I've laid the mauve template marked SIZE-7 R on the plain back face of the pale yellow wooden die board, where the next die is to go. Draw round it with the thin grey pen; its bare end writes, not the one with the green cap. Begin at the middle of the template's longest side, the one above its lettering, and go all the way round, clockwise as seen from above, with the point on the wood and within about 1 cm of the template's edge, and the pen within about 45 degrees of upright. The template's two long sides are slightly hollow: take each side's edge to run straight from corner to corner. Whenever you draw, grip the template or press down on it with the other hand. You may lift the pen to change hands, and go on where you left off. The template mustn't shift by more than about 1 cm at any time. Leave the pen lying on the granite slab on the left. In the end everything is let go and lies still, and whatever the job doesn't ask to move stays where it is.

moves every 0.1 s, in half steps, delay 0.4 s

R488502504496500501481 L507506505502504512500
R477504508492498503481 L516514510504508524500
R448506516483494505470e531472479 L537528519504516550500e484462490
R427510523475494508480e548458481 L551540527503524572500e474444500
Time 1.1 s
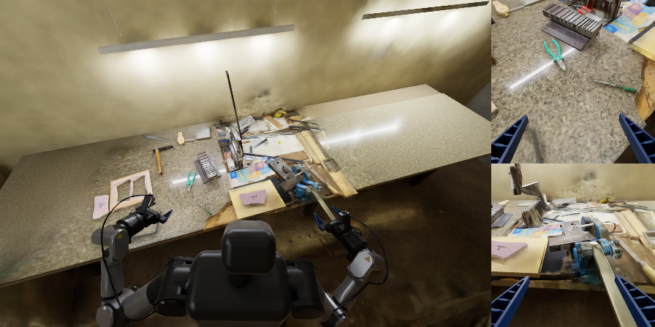C551 R596735364464529589593502537101e584748261 L389733366530558576593502462101e379725262

R393518528470492504470 L573554529498532579488
R374520535470494504480 L584556534495534576488
R360514539476494504470 L590550533490542568483
R356512540480496503480e540474565 L587548527483546563489
R354514540486496502471e532482576 L579542527479548560484e497394652
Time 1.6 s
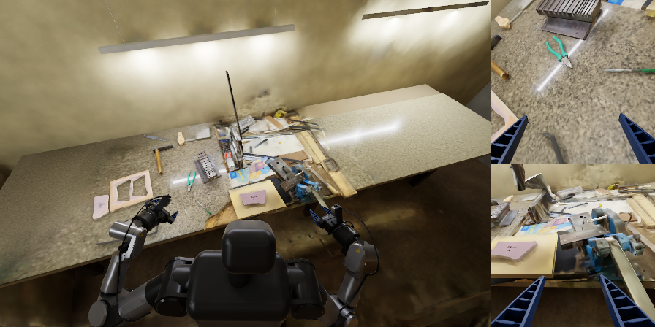C551 R582738369461541582592515536056e590743262 L398741372510566574575544450097e375716267

R354520538490496500481 L577538525474552558489e524456656
R354520538498498502482 L573534527469558559484e551512660
R354520536505496503491 L585538530463566560490e574518669
R361528531509496507500e435546554 L586540532457570561485e592470666
R371530528513496508500e423550528 L571540528452568560489e606430650
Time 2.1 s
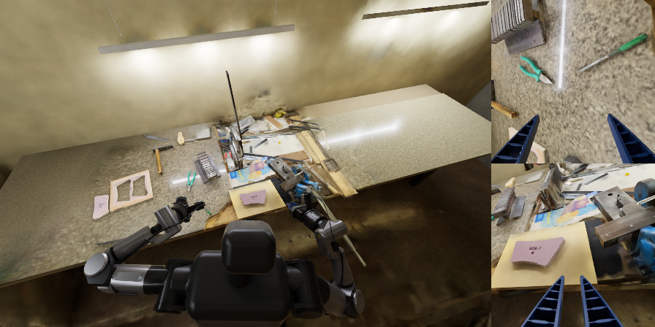C551 R552743379460553574591525532014e595740274 L416752379499577564526562426073e371699292

R398536520512496510500 L540536524454562556484e602430614
R417534513510496511500 L519530521457556549489
R451528507505500505500 L504522514472534530493
R468522503503500504500 L501514506484516515500
R486510502 L496508501493504505500e516482510
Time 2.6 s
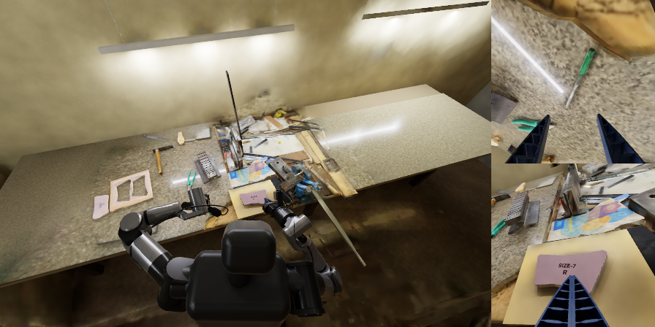C551 R518749389457544578590526535000e582750288 L433764384482593533449520416047e389694327

R496508499 Le509484505
hold
hold
hold
L494512503
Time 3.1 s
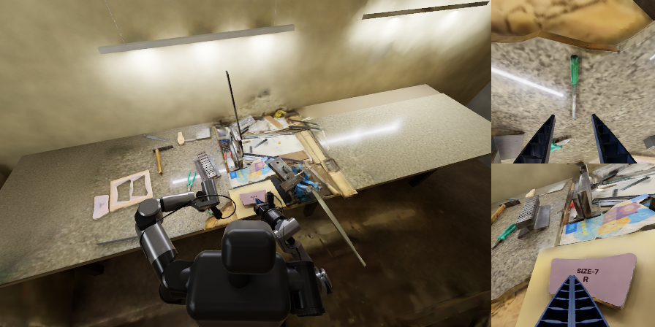C551 R511754390455540580589528536000e574755286 L434768386473594523435500424041e400688337

L491524505
L483536509500502502490
L481540509500502502490e505492503
L488542504498500500487e511488506
L492534503498500502492
L500528502
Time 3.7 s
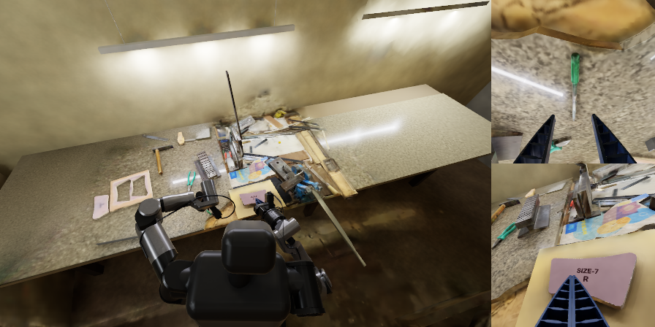C551 R511754390455540580589528536000e574755286 L433770387473593524435501424039e400688337

L502524500
L500520498e509490505
L500520498e511486504
L500508500
L501508496
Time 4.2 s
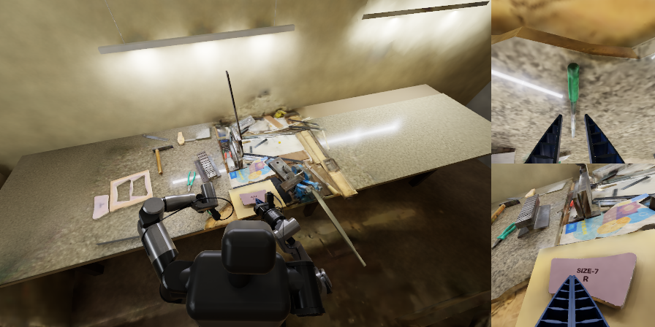C551 R511754390455541580589528536000e574755286 L430779388473593523435500424025e402688338

L501508494
L501508494
L501508494
L501508494
L501508494
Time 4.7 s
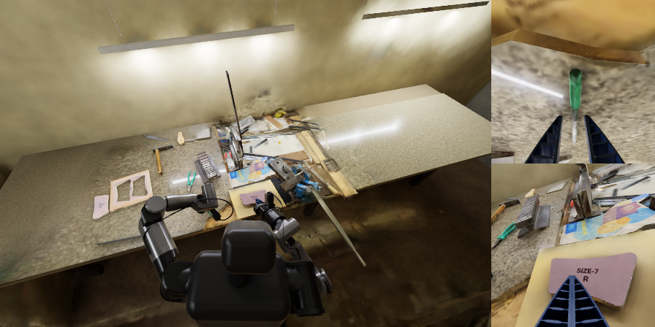C551 R511754390455541580589528536000e574755286 L430781389472593524435500424024e403687339

L501508494
L501508494
L501508494
L501508494
L501508494
L501508494
L500504498500500500475
L500500500500500500475
L500502500500500500488
L500502498
R500504502 L500492498500500498500
R499508504502502498500 L502482500501498496500
R500518510503504495500 L515456506507490481496e479462481
R496526513506504497500 L528436510511484468496e465454469
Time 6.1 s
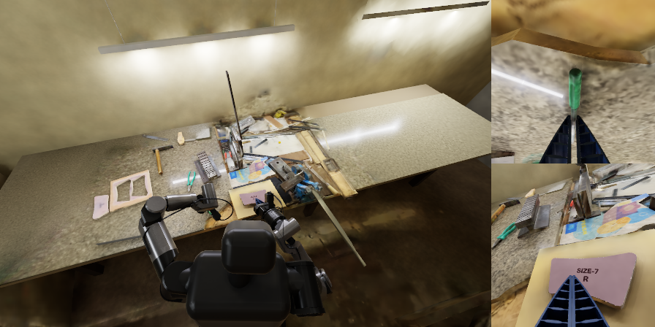C551 R511754390455541580589528536000e574755286 L430781389472593524435501424004e403686338

R496532515503506495500e465516481 L546418523512476456496
R496536515503506495500e459516482 L571412528510472446496
R496534515504506497500 L589414537507468438496
R500538512503506495500 L595422538500466435496
R497534507 L599432542496464432496
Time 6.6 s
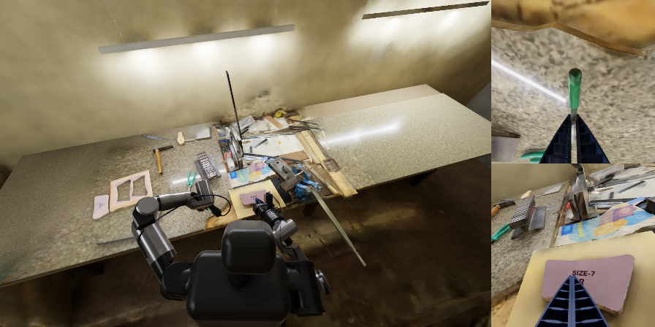C551 R511757392459539582591524534000e571756284 L434771390486595526443514419004e399681335

R496532503500502498500 L603440541493462428496
R500522502e480506485 L606452543490460423496e488550502
R500514500e480506487 L610460542490460419496e488566502
R504516499 L615476539489464413496
R506524497 L617488537489468411496
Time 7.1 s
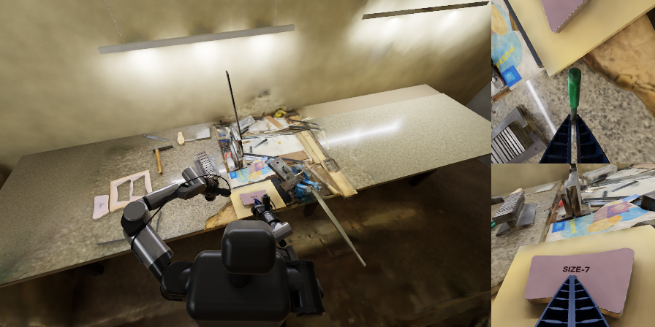C551 R510766396464537585593520531000e564759280 L458751399532590530486536408004e394680330

R504518497 L602520531488474409496
R504512497 L591540525490478406496
R504512497 L551562515491484425496
R502512498e491502493 L521566505493490442496e585682437
R502512498e489502492 L501546504495494468496
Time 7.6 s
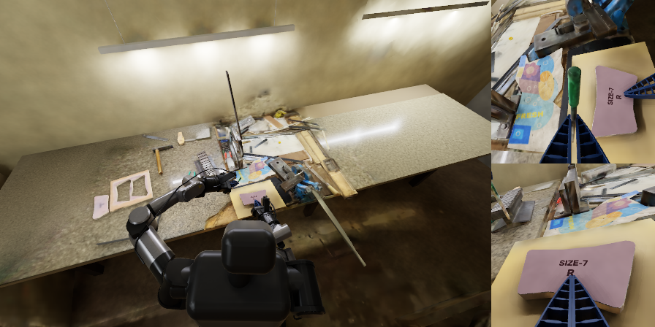C551 R510769396464536586593519531000e561759278 L491742411580541543541515410004e395703329

R503512495 L498530500494496487496
R503512495 L498506502
R503512495 L504504497
R503510495 L504500497
R504510497
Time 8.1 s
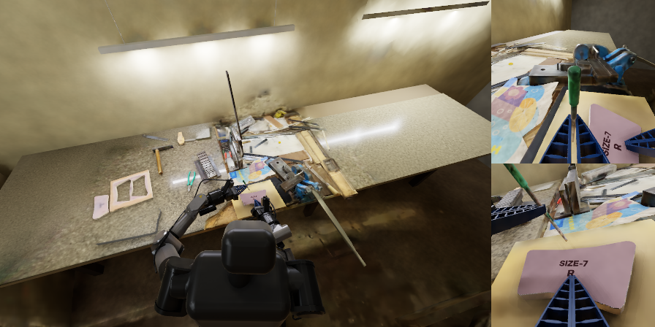C551 R510769396464536586593519531000e560760277 L497754413587509549549492413004e406738321

R504512497
R503512495
R503510495
R504510497
R504512497
R503512495
R503510495
R504510497
R504512497
R503512495 L513512492
R503510495 L526524486498500502496
R504510497 L529526490
R504512497 L523516503
R503512495 L522508509
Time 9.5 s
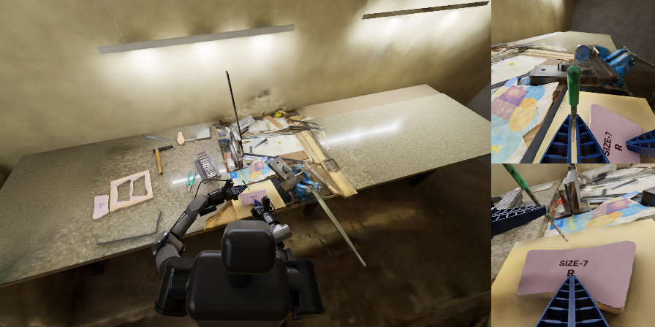C551 R510769396464536586593519531000e560760277 L498755413587508549550491414004e408739321

R503510495 L525506506
R504510497 L531506505
R504512497 L533504505
R504512497 L533504505503502504496
R504510497 L533506507
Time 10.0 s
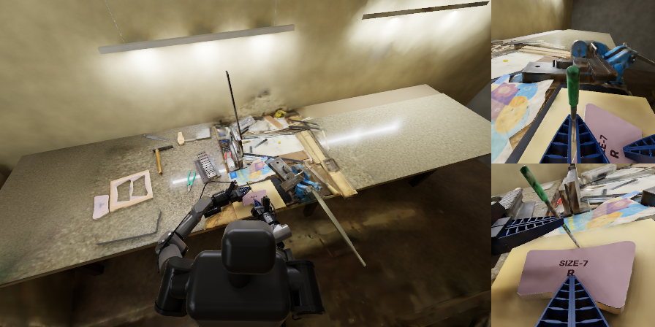C551 R510769396464536586593519531000e560760277 L504759412587508549550490414004e412741321

R504510497 L534506509
R504512497 L532504509
R504512497 L530504510
R504510497 L530506510
R504510497 L522506509498500500496
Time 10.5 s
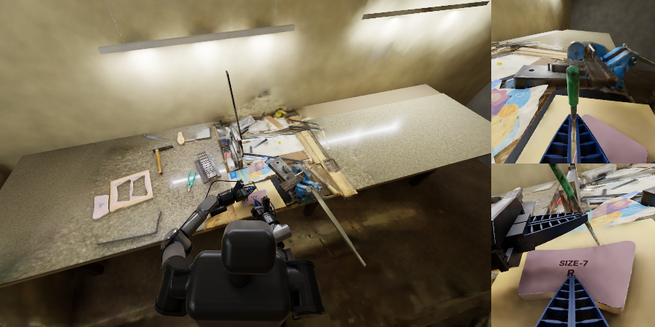C551 R510769396464536586593520531000e560760277 L512759414587508548549491413004e417741325

R504512497 L515506508494500501496
R504512497 L507506505
R504510497 L502506502
R504510497 L498506500
R504512497 L498506500
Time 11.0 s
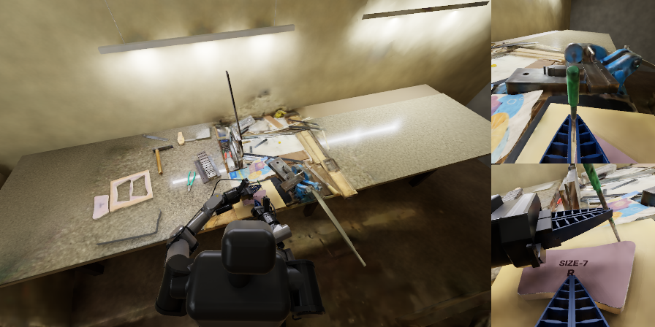C551 R510769396464536586593520531000e560760277 L519759416587509548549490413004e423740327

R504512497 L498506500
R504510497 L498506500
R504510497 L498506500
R504512497 L498504500
R504512497 L498504500
R504510497 L498504500
R504510497 L498504500
R504512497 L498504500
R504512497 L498504500
R504510497 L501504508492500501496
R504510497 L506504513484500502496
R504512497 L512504514481502505496
R504512497 L518506511479504507496
R504510497 L520504509478506513496
R504510497 L519504507478508517496
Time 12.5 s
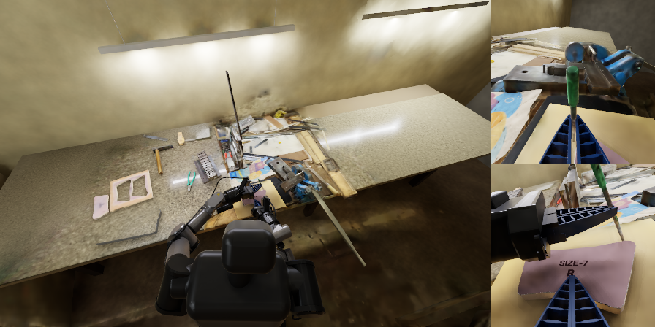C551 R510769396464536586593520531000e560760277 L521759418587512547549484414004e425736331

R504512497 L521504503483510521496
R504512497 L524504498483510521496
R504510497 L525504490487510522496
R504510497 L526504484491512522496
R504512497 L525504478495512523496
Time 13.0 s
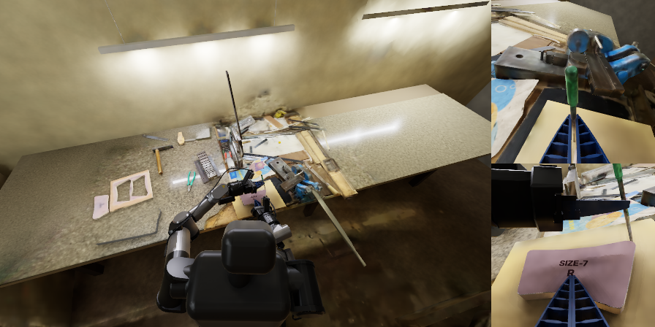C551 R510769396464536586593520531000e560760277 L524759421587528541548473417004e428725339

R504512497 L522504474498512525496
R504510497 L518504471499514520496
R504510497 L512504472498512516496
R504512497 L508506472497510509496
R504512497 L503506469498512502496
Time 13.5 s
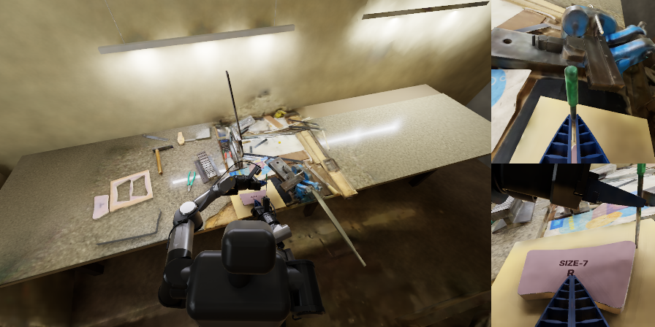C551 R510769396464536586593520531000e560760277 L529759420581549532548475416004e435712345

R504510497 L500506472498512498496
R504510497 L498506472495512497496
R504512497 L498506474495512497496
R504512497 L498506474497510496496
R504510497 L500506472497510496496
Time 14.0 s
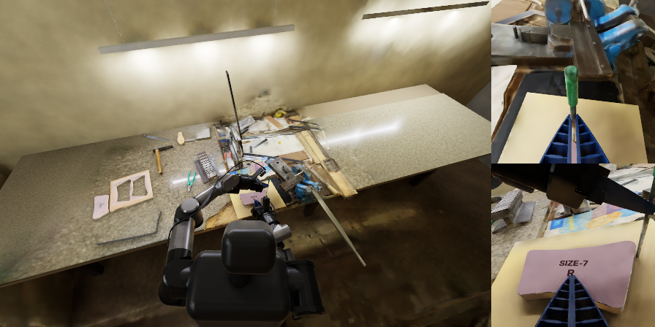C551 R510769396464536586593520531000e560760277 L530759415580554525542478412004e436708346

R504510497 L499506470495512497496
R504512497 L498506472495510497496
R504512497 L498506474497508494496
R504510497 L498506472497510494496
R504510497 L498506472495510497496
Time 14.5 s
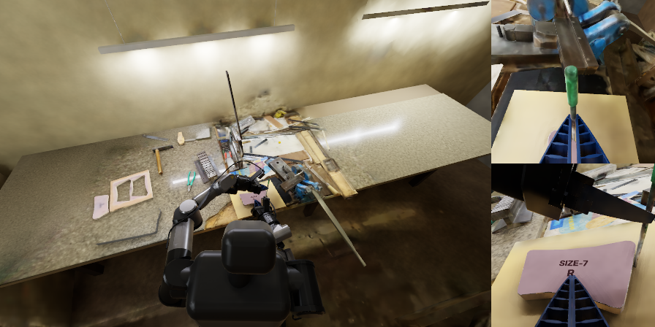C551 R510769396464536586593520531000e560760277 L529759410584552517533477409004e434710346

R504512497 L498506476498508498496
R504512497 L498506476498508498496
R504510497 L499506482498506498496
R504510497 L500506488
R504512497 L501506492
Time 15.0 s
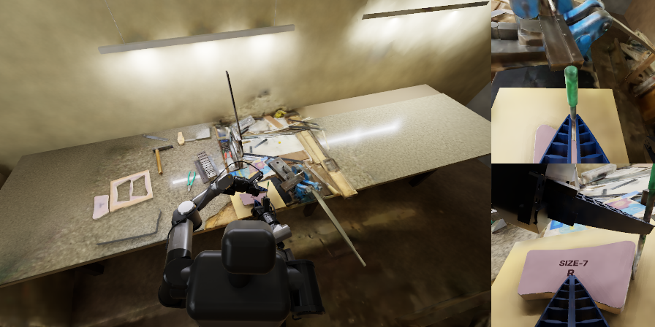C551 R510769396464536586593520531000e560760277 L528759406586550512527475407004e433712345

R504512497 L501506492
R504510497 L501506492
R504510497 L501506492
R504512497 L501506492
R504512497 L501506492
R504510497 L501506492
R504510497 L501506492
R504512497 L501506492
R504512497 L501506492
R504510497 L501506492
R504510497 L502504484498504498496
R504512497 L503504477497506496496
R504512497 L500506474497510496496
R504510497 L498506474497510496496
R504510497 L500504476498510498496
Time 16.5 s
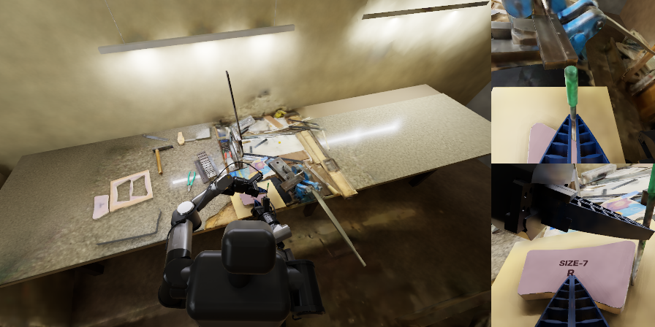C551 R510769396464536586593520531000e560760277 L528759404587549510525475407004e432713345

R504512497 L500504474498512498496
R504512497 L502504475500514500496
R504510497 L505504477500514500496
R504510497 L505504477500516502496
R504512497 L505504477501516504496
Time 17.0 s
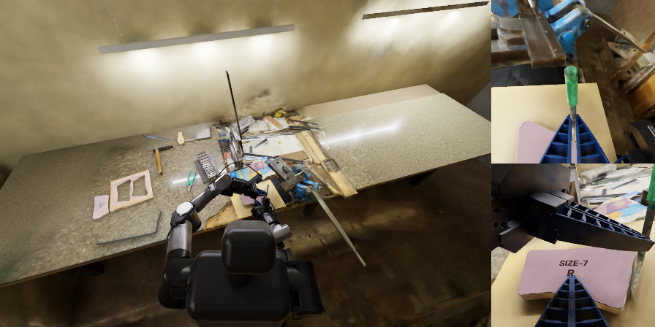C551 R510769396464536586593520531000e560760277 L528759400588547504518474405004e432714345

R504512497 L502504475503514506496
R504510497 L500504476505514505496
R504510497 L500504472511516508496
R504512497 L502504471516516514496
R504512497 L500504474519516515496
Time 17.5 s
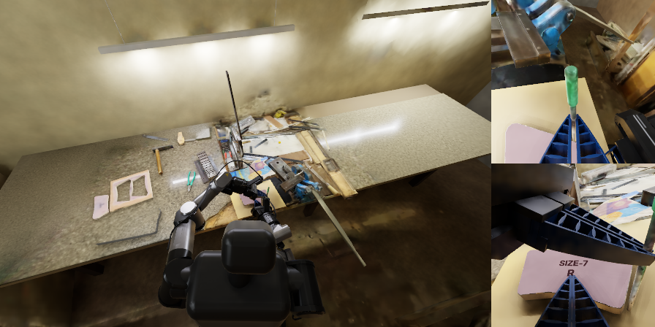C551 R510769396464536586593520531000e560760277 L528759396588548494507475403004e436713345

R504510497 L497506478520514515496
R504510497 L493506483519512515496
R504512497 L490508485517512518496
R504512497 L484508490512510512496
R504510497 L481508493507508505496
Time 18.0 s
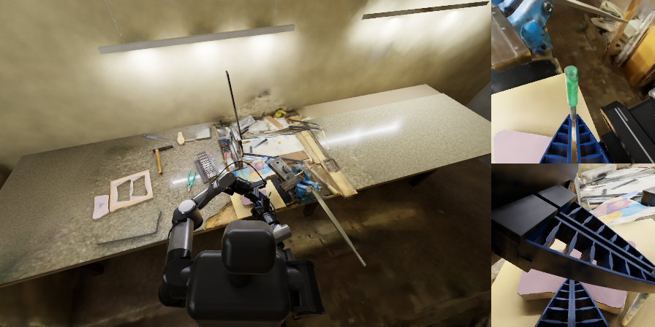C551 R510769396464536586593520531000e560760277 L528759391582557491497489401004e434709346

R504510497 L485506496
R504512497 L493506495
R504512497 L497506494
R504510497 L497506494
R504510497 L497506494
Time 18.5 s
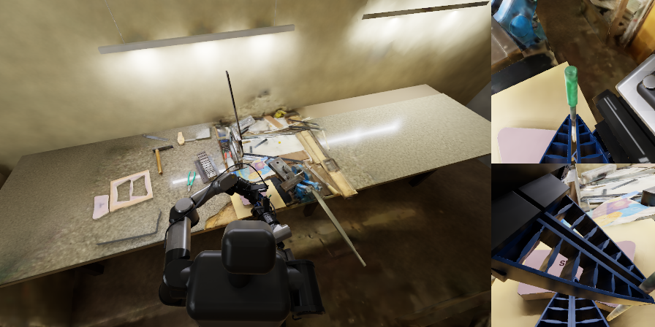C551 R510769396464536586593520531000e560760277 L526759389577564491490498400004e431706347

R504512497 L497506494
R504512497 L497506494
R504510497 L497506494
R504510497 L497506496
R504512497 L497506496
R504512497 L497506496
R504510497 L497506496
R504510497 L497506496
R502502498 L497498496
R500494500 L499490496
R506488483 L496490499
R511482466500498498500 L498490502
R525480452499482490500 L493488507497498496496
R532482445495470483500 L489488510495496495496
R554482470496454472500e652430542 L487486508493492493496
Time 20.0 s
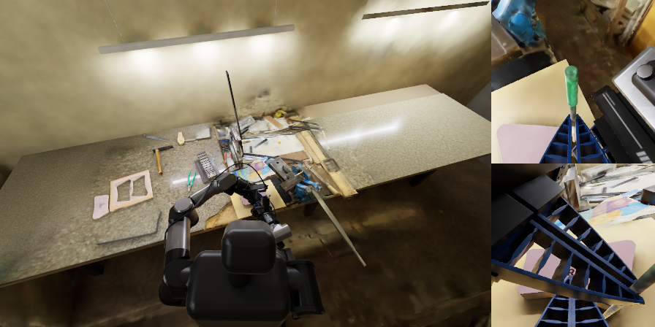C551 R510769395464538585593519530000e562759278 L525759389576564491490497401004e430706347

R557486489495442468500 L489486506493492491496
R561486529499440468500e645372605 L495488505492492489496
R542484538503462479500 L503488504495494493496
R536486549504464483500 L505488503495494493496
R517492530500470490500 L506488501497496494496
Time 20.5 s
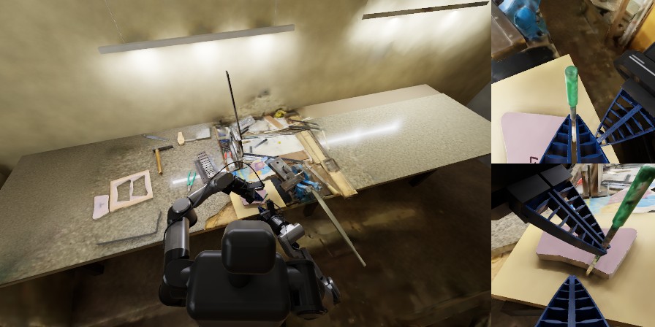C551 R518767383445550567581510558000e584748281 L520759391578562491494493400004e428706346

R521488560502466488500 L514492500495494493496
R502494540503468491500 L514490500497496494496
R506482568505460491500 L520492497495496493496
R492498570503452491500 L530490499493496491496
R483490591504458497500 L538490500493496491496
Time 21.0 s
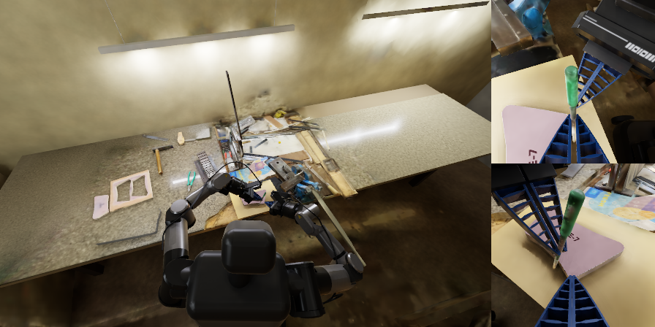C551 R525767391435559548559500581000e600730299 L520759391580560492499489401004e427708346

R474496567502476500500 L536486501497498494496
R473496551502490502500 L535484503
R485508522 L523484505
R495516505 L514486500
R500512498 L508488499
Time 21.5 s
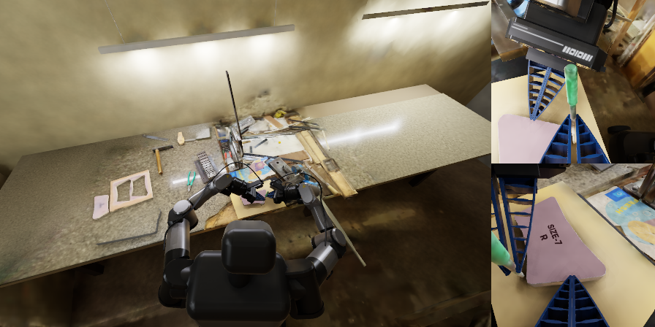C551 R526769406427564524527495596000e588724323 L525759392583556493502484401004e429710345

R499512496 L508488499
R499512496 L506488501
R499512496 L506488501
R499512496 L506490499
R499512496 L506494499
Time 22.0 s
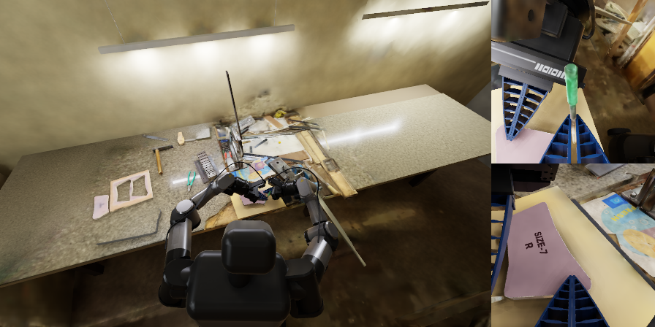C551 R524769410425562522524494597000e581722329 L527758392583556493502484401004e432710346

R499512496 L504496499
R499512496
R499512496
R499512496
R499512496
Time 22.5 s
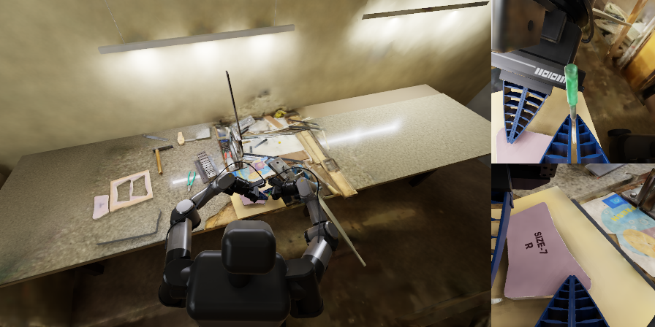C551 R524769410425562522524494597000e581722329 L528757392583555493502484401004e432709346

R499512496
R499512496
R499512496 L499502492509502503496
R499512496 L500506484517502507496
R499510496 L491514483519504515496
R499512496 L488518486517508520496
R499512496 L481512495514508512496
R499512496 L473512498509506503496
R499512496 L466514503502504502496
R499512496 L470510503
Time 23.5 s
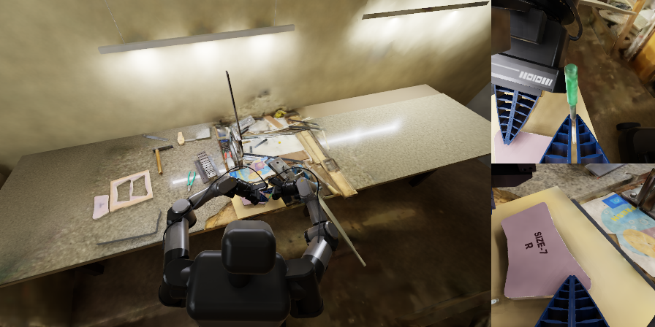C551 R524769410425562522524494597000e581722329 L528758389579561497501494400004e427707346

R499512496 L472508502498502500496
R499512496 L472506502496502501496
R499512496 L472506502494500501496
R499512496 L470508503
R499512496 L472508500496500503496
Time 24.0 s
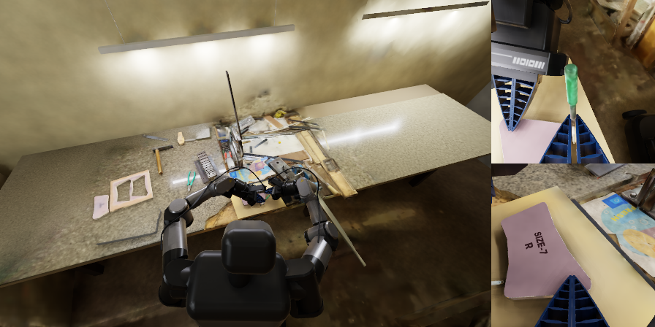C551 R524769410425562522524494597000e581722329 L523759389578563496495500400004e424706346

R499512496 L471508498
R499512496 L471508498
R499512496 L471508498
R499512496 L473508496
R499512496 L473506496
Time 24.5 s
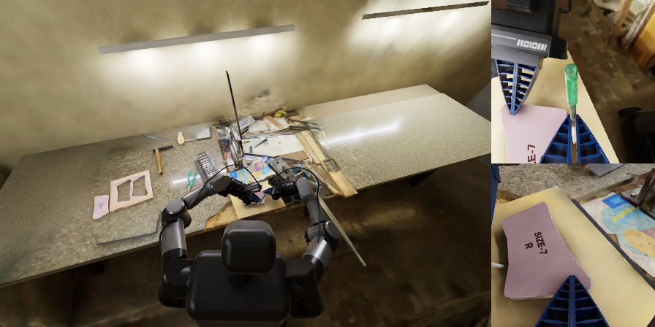C551 R524769410425562522524494597000e581722329 L517759389577563494495497400004e422706345

R499512496 L471506498
R499510496 L471508498
R499512496 L473508498496500503496
R499512496 L473508496
R499512496 L471506498
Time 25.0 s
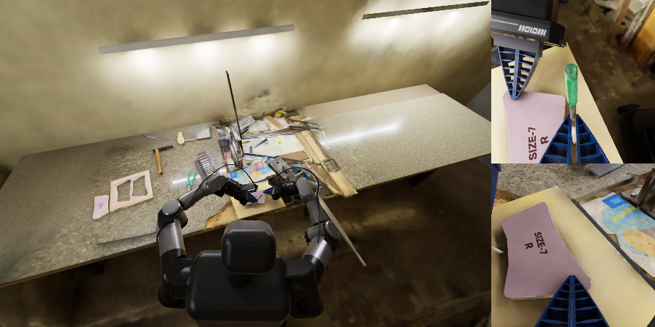C551 R524769410425562522524494597000e581722329 L512759389577563494495497400004e418706344

R499512496 L471506496
R499512496 L473508494e482512491
R499512496 L473508494e482512491
R499512496 L475506496
R499512496 L477506495502500502496
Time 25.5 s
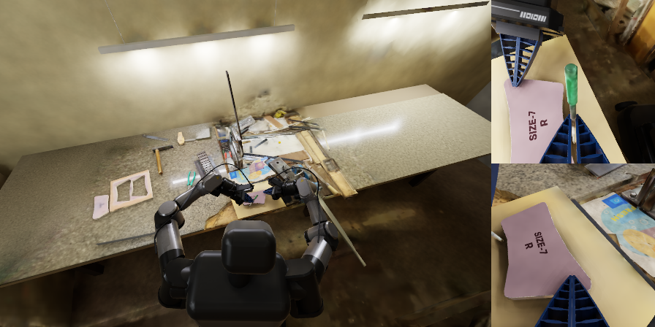C551 R524769410425562522524494597000e581722329 L506759388577564493495495400004e414706343

R499512496 L485508494
R499512496 L492508499
R499512496 L494508501
R499512496 L494506501
R499512496 L496506499
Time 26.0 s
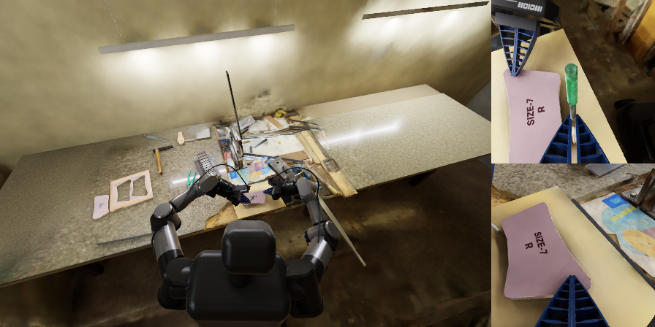C551 R524769410425562522524494597000e581722329 L502759387577564493494496400004e410707341

R499512496 L496508499
R499512496 L496506499
R499512496 L496506499
R499512496 L496506499
R499512496 L496506499
R499512496 L496506499
R499512496 L496506499
R499512496 L498506498
R499512496 L498504500
R499512496 L496504501
R499512496 L496506499
R499512496 L498506498
R499512496 L489506494504500501496
R499512496 L482506491512500502496
R499512496 L478508487518498499496
R499512496 L477508483520500497496
R499512496 L478508485521500491496
R499512496 L478508489522502487496
R499512496 L477508497518502485496
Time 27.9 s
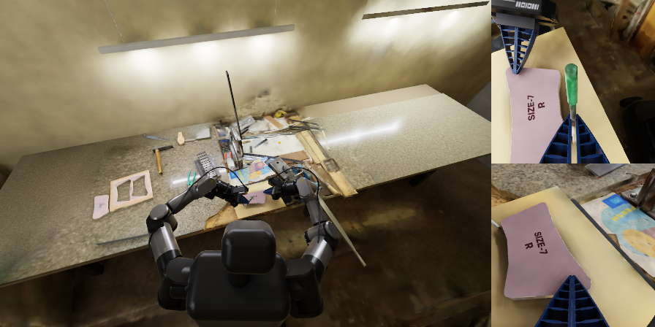C551 R524769410425562522524494597000e581722329 L500759386577564498495503400004e405707338

R499512496 L477506506512502484496
R499512496 L479504511506500487496
R499512496 L482504517502500490496
R499512496 L488504516
R499512496 L491504518
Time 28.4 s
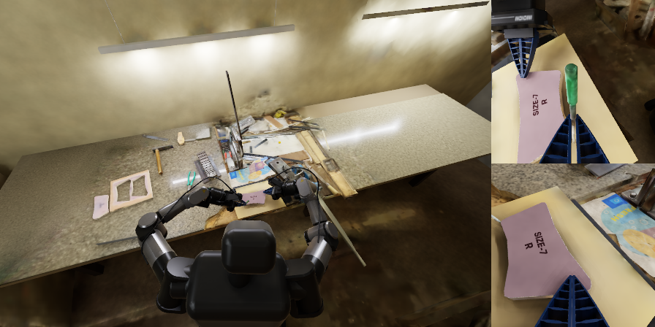C551 R524769410425562522524494597000e581722329 L496759384584554507494523403004e396711331

R499512496 L493504517
R501512496 L491504520
R501512496 L491504520
R501512496 L491504518
R501512496 L491504518500498502496
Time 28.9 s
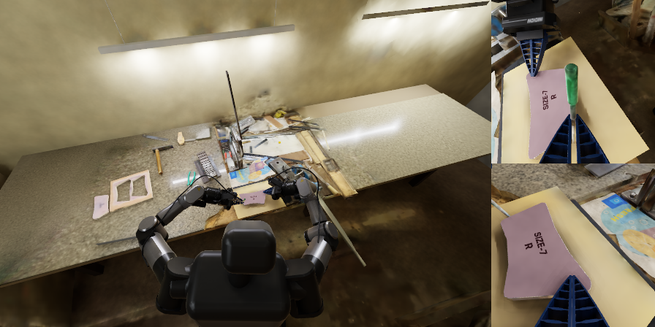C551 R524769410425562523524494597000e581722329 L492759388587548508495526404004e395715329

R501512496 L493504517
R501512496 L493504517500496502496
R501512496 L493504517500494500496
R501512496 L491504520500494500496
R501512496 L489504518500492498496
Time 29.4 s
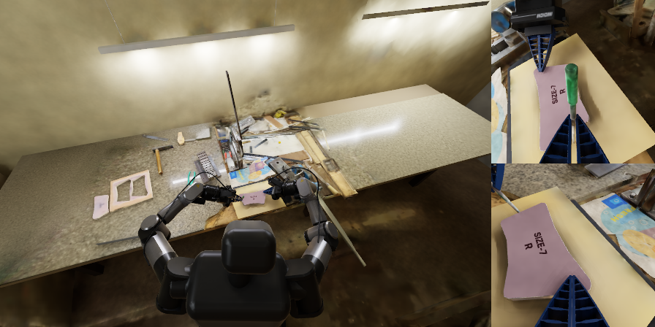C551 R524769411425562523524494597000e581722329 L490759392587549509495526403004e397716330

R501512496 L491506518502490498496e497514492
R501512496 L490506516502490498496
R501512496 L492504515502490498496
R501512496 L492504515500490498496
R501512496 L493504509
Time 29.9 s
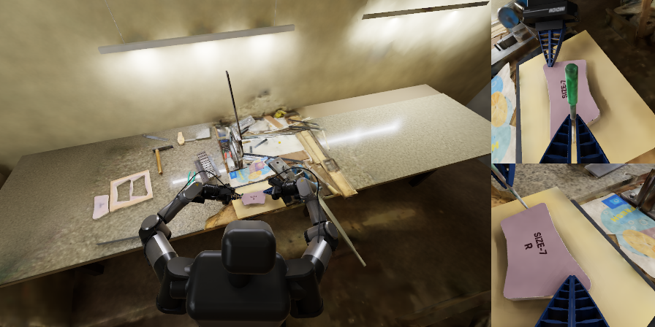C551 R524769411425562523524494597000e581722329 L489759396587548513500526403004e398716330

R501512496 L495504505
R501512496 L494504501
R501512496 L494504501
R501510496 L496504503
R501512494 L496504503
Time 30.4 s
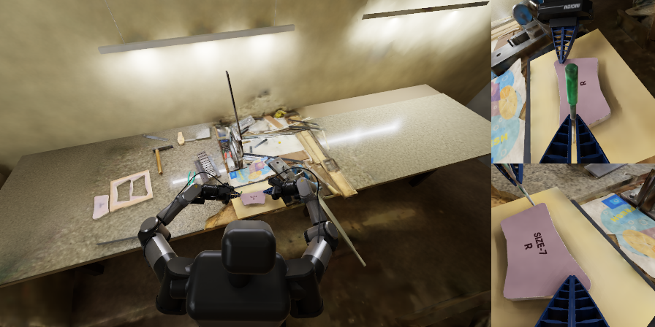C551 R524769411425562523524494597000e581722329 L488759399587546519507527404004e397718329

R501512496 L496504501
R501512496 L498504500
R501512496 L498504500
R501512496 L498504500
R501510496 L498504500
R501510494 L498504500
R501512494 L498504500
R501512496 L498504500
R501512496 L498504500
R501512496 L495506505501498496496
R501510496 L491508507505494491496
R501510496 L483506511503494481496
R501512494 L481506511502496475496
R501512494 L482506517498494474496
R501512496 L487504518494494475496
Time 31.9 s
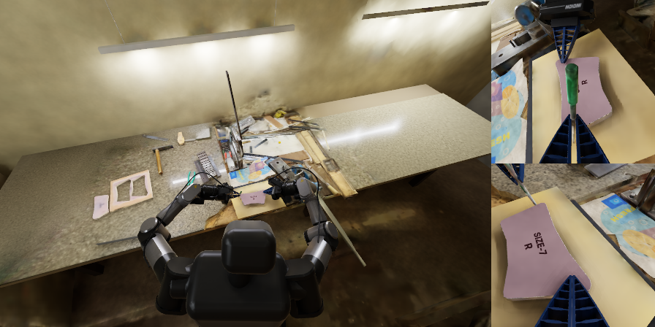C551 R524769411425562523524494597000e581722329 L487759400587544521508528404004e397719328

R501512496 L491504520490494475496
R501512494 L493504521487494478496
R501512494 L493504519483494478496
R501512496 L495504519481494481496
R501512496 L500506516480494485496
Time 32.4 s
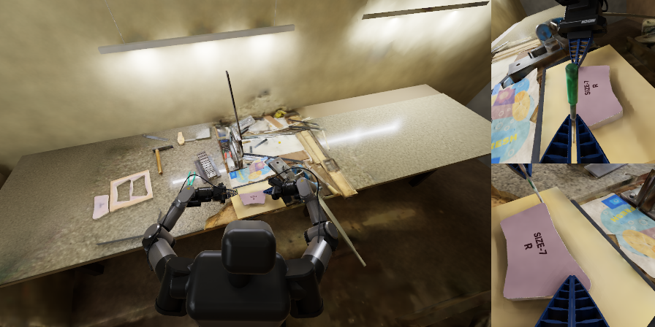C551 R524769411425562523524494597000e581723329 L483759403594525524517526405004e400727325

R501512494 L506506515480492487496
R501512494 L510506511484490486496
R501512496 L513506508483490484496
R501512496 L521506505488490488496
R501512494 L531506503495490493496
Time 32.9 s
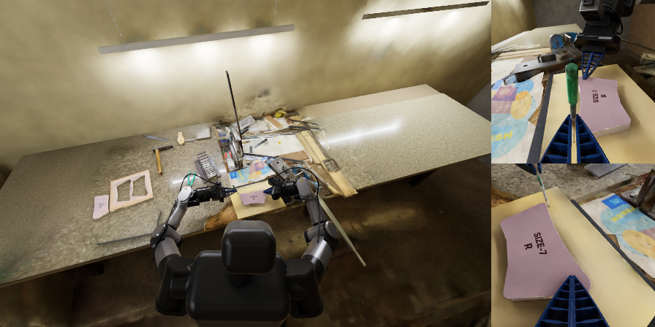C551 R524769411425562523524494597000e581723329 L482759407596512525525506403004e407731327

R501512494 L535504503498494498496
R501512494 L535504503
R501512494 L537504503
R501512494 L539504502502500502496
R501512494 L539504502
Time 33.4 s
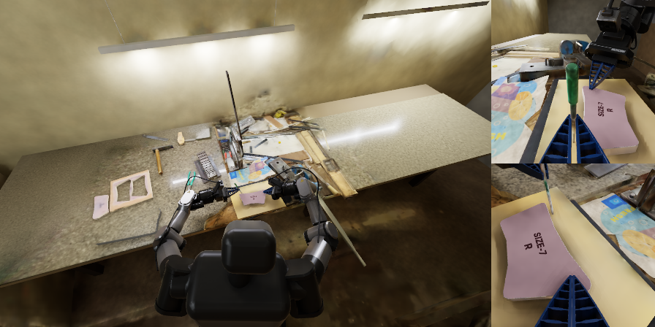C551 R524769411425562523524494597000e581723329 L487759409594505533533494406004e409735326

R501512494 L537504505
R501512494 L537504505
R501512494 L537504506e532508509
R501512494 L535504507e532508509
R501512494 L531504507
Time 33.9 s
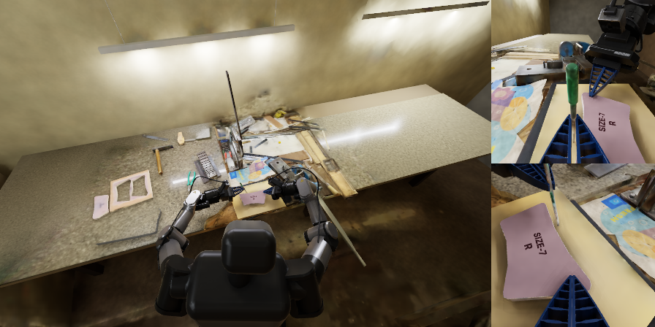C551 R524769411425562523524494597000e581723329 L494759411594505534534495406004e412736327

R501512494 L523504507
R501512494 L519504505
R501512494 L511504504
R501512494 L507504503
R501512494 L504504501
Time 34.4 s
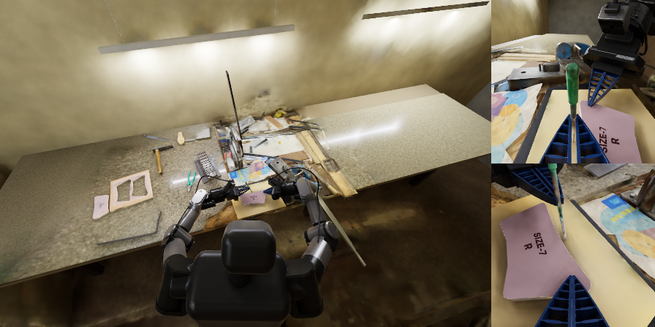C551 R524769411425562523524494597000e581723329 L503759412594505533534495406004e418737328

R501512494 L502504500
R501512494 L502504500
R501512494 L502504500
R501512494 L502504500
R501512494 L502504500
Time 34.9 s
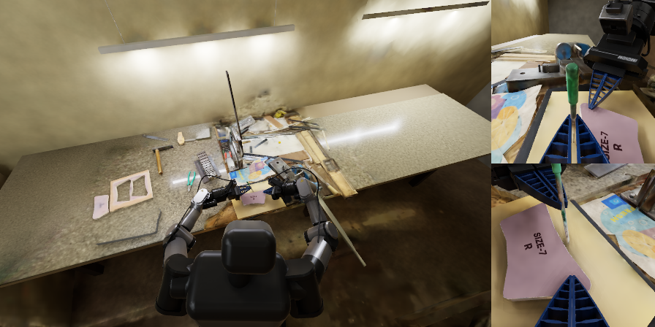C551 R524769411425562523524494597000e581723329 L504759413594505533534495406004e419737329

R501512494 L502504500
R501512494 L502504500
R501512494 L502504500
R501512494 L502504500
R501512494 L502504500
R501512494 L502494500
R501512494 L502484500
R501512494 L500476500
R501512494 L498470502504500497496
R501512494 L490452501511498508496
R501512494 L482436499517496518496
R499502496 L452424491530498538496
R496494499 L429430482538498553496
R498486498e510482502 L404442480546502562496
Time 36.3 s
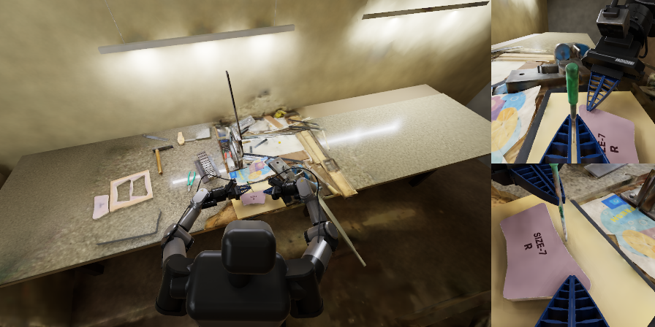C551 R524769411425562523524494597000e581722329 L503756412594508534534497406004e415734328

R498476498e514480502 L397466471544506566496
R511458494502500500517 L387492475539510571496
R518442487502498502517 L391504474537514571496e450418465
R537448476504498499534 L393518476531520572496e467442469
R546458469504500499523 L395526475527522573496
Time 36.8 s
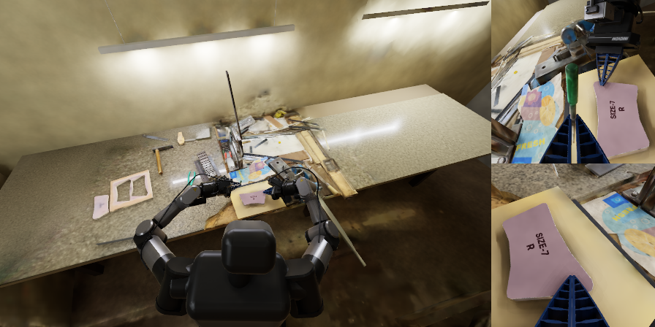C551 R524768410426563522525496597000e583721329 L485745408584536541528537411004e392715325

R553470464502500500533 L400536479522526576496
R555474463500498502522 L405546476518532576496
R550474466502498502533 L414556479509534575496
R546474469502500500523e541470465 L418566480503536574496
R531478477502498500534e533470475 L443568486497540573496e531526542
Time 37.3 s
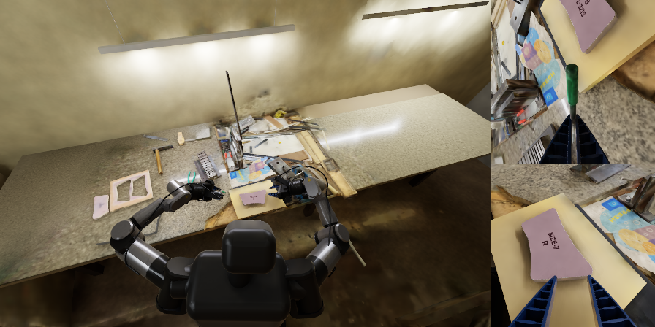C551 R534758404426563522525495597046e592716323 L452753401549575545471563428004e381696318

R520488487502498498523 L460568488491540574496e547536556
R503492493502498500513 L485556494489534558496
R497494496 L496548499489528546496
R496494501 L504530501494516525496
R496494501 L510518502497508509496
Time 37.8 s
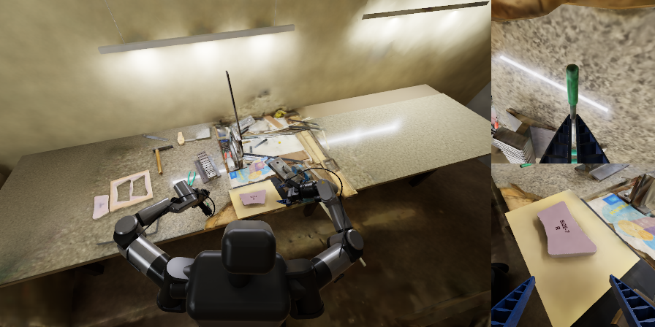C551 R544753397426563522525495597094e600712317 L431770397506592538421528446004e384695322

R496494501e506486499 L507502505e507486509
R496494503e506486499 L509498503e505484505
L508496499
L508496499
L508498499
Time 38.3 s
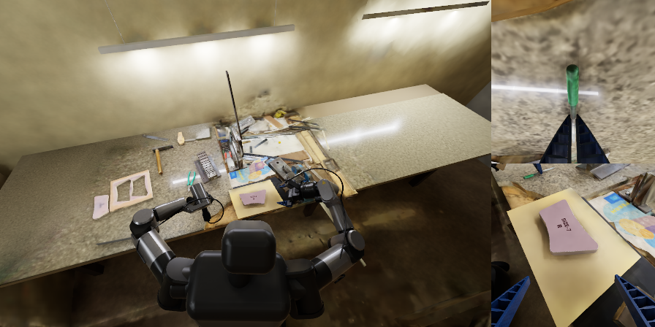C551 R544752397425563522524495597100e601711316 L428780396485593532409499459004e392700331

L508498499
L508498499
L506498499
L504498501
hold
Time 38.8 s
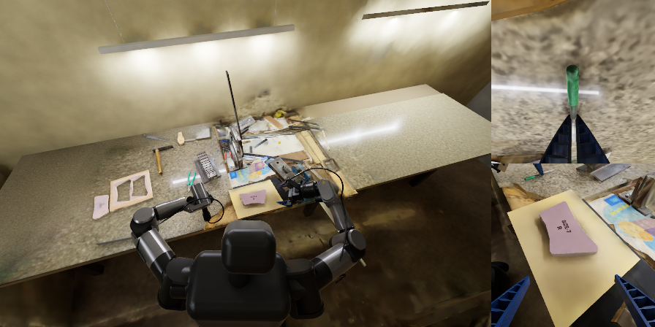C551 R544752397426563522524494597100e601710316 L429780396485593532409499459004e393699331

L502498502500500500514
L500498502500500500511
L500498502500500500507
hold
hold
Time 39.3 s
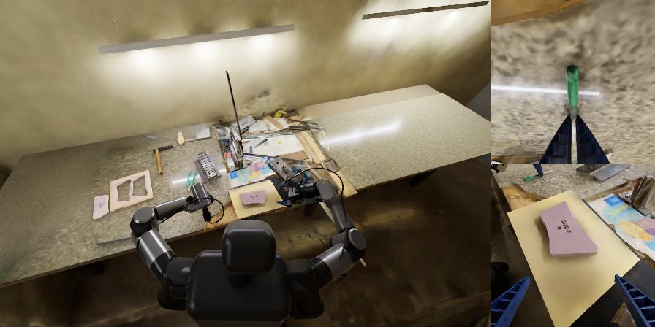C551 R544752397426563522524494597100e601710316 L429780396485594532409500459005e393699331

hold
L500496500500500500516
L500494500500500500516
L501480496500500500514
L502466490500500500506
L506442485502500500525e493450495
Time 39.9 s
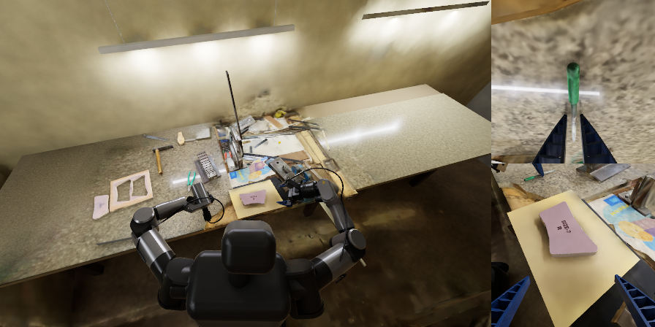C551 R544752397426563522524494597100e601710316 L429780396485594532409500459017e393698331

L509428480502500500523e493438495
L507420483502500500535
L507422481500500500524
L506438487502500500535
L505456491502500500524
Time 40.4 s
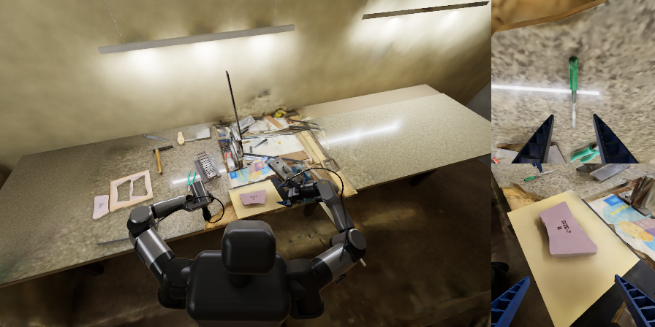C551 R544752397426563522524494597100e601710316 L431769393486594532409500459055e392692331

L499480494500500500513e501468496
L498492498e504474497
L494498499
hold
hold
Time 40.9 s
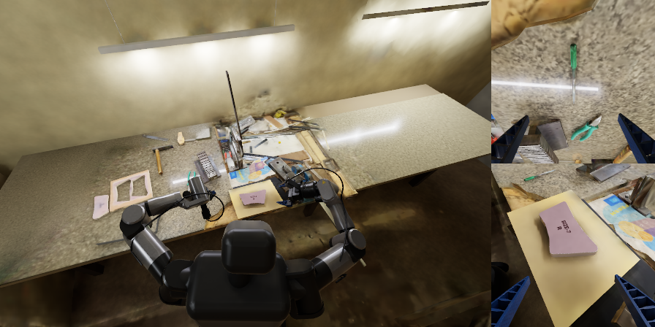C551 R544752397426563522524494597100e601710316 L433756389487594532409501459100e391684329

hold
hold
hold
hold
hold
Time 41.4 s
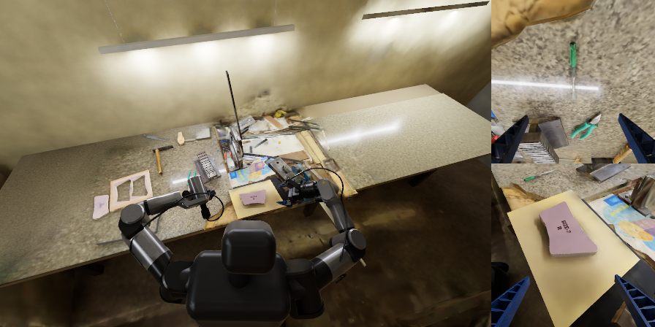C551 R544752397426563522524494597100e601710316 L433756389486594532409500459100e391681329

hold
hold
hold
hold
hold
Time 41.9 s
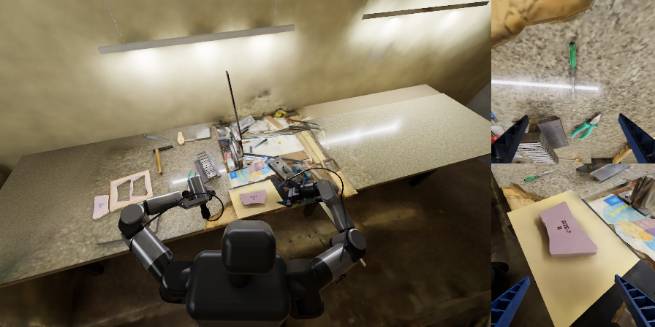C551 R544752397426563522524494597100e601710316 L432756389486594532409500459100e391681329

hold
hold
hold
hold
hold
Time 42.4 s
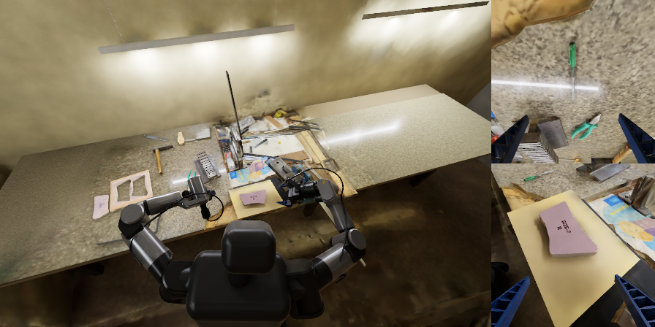C551 R544752397426563522524494597100e601710316 L432756389486594532409500459100e391681329

done
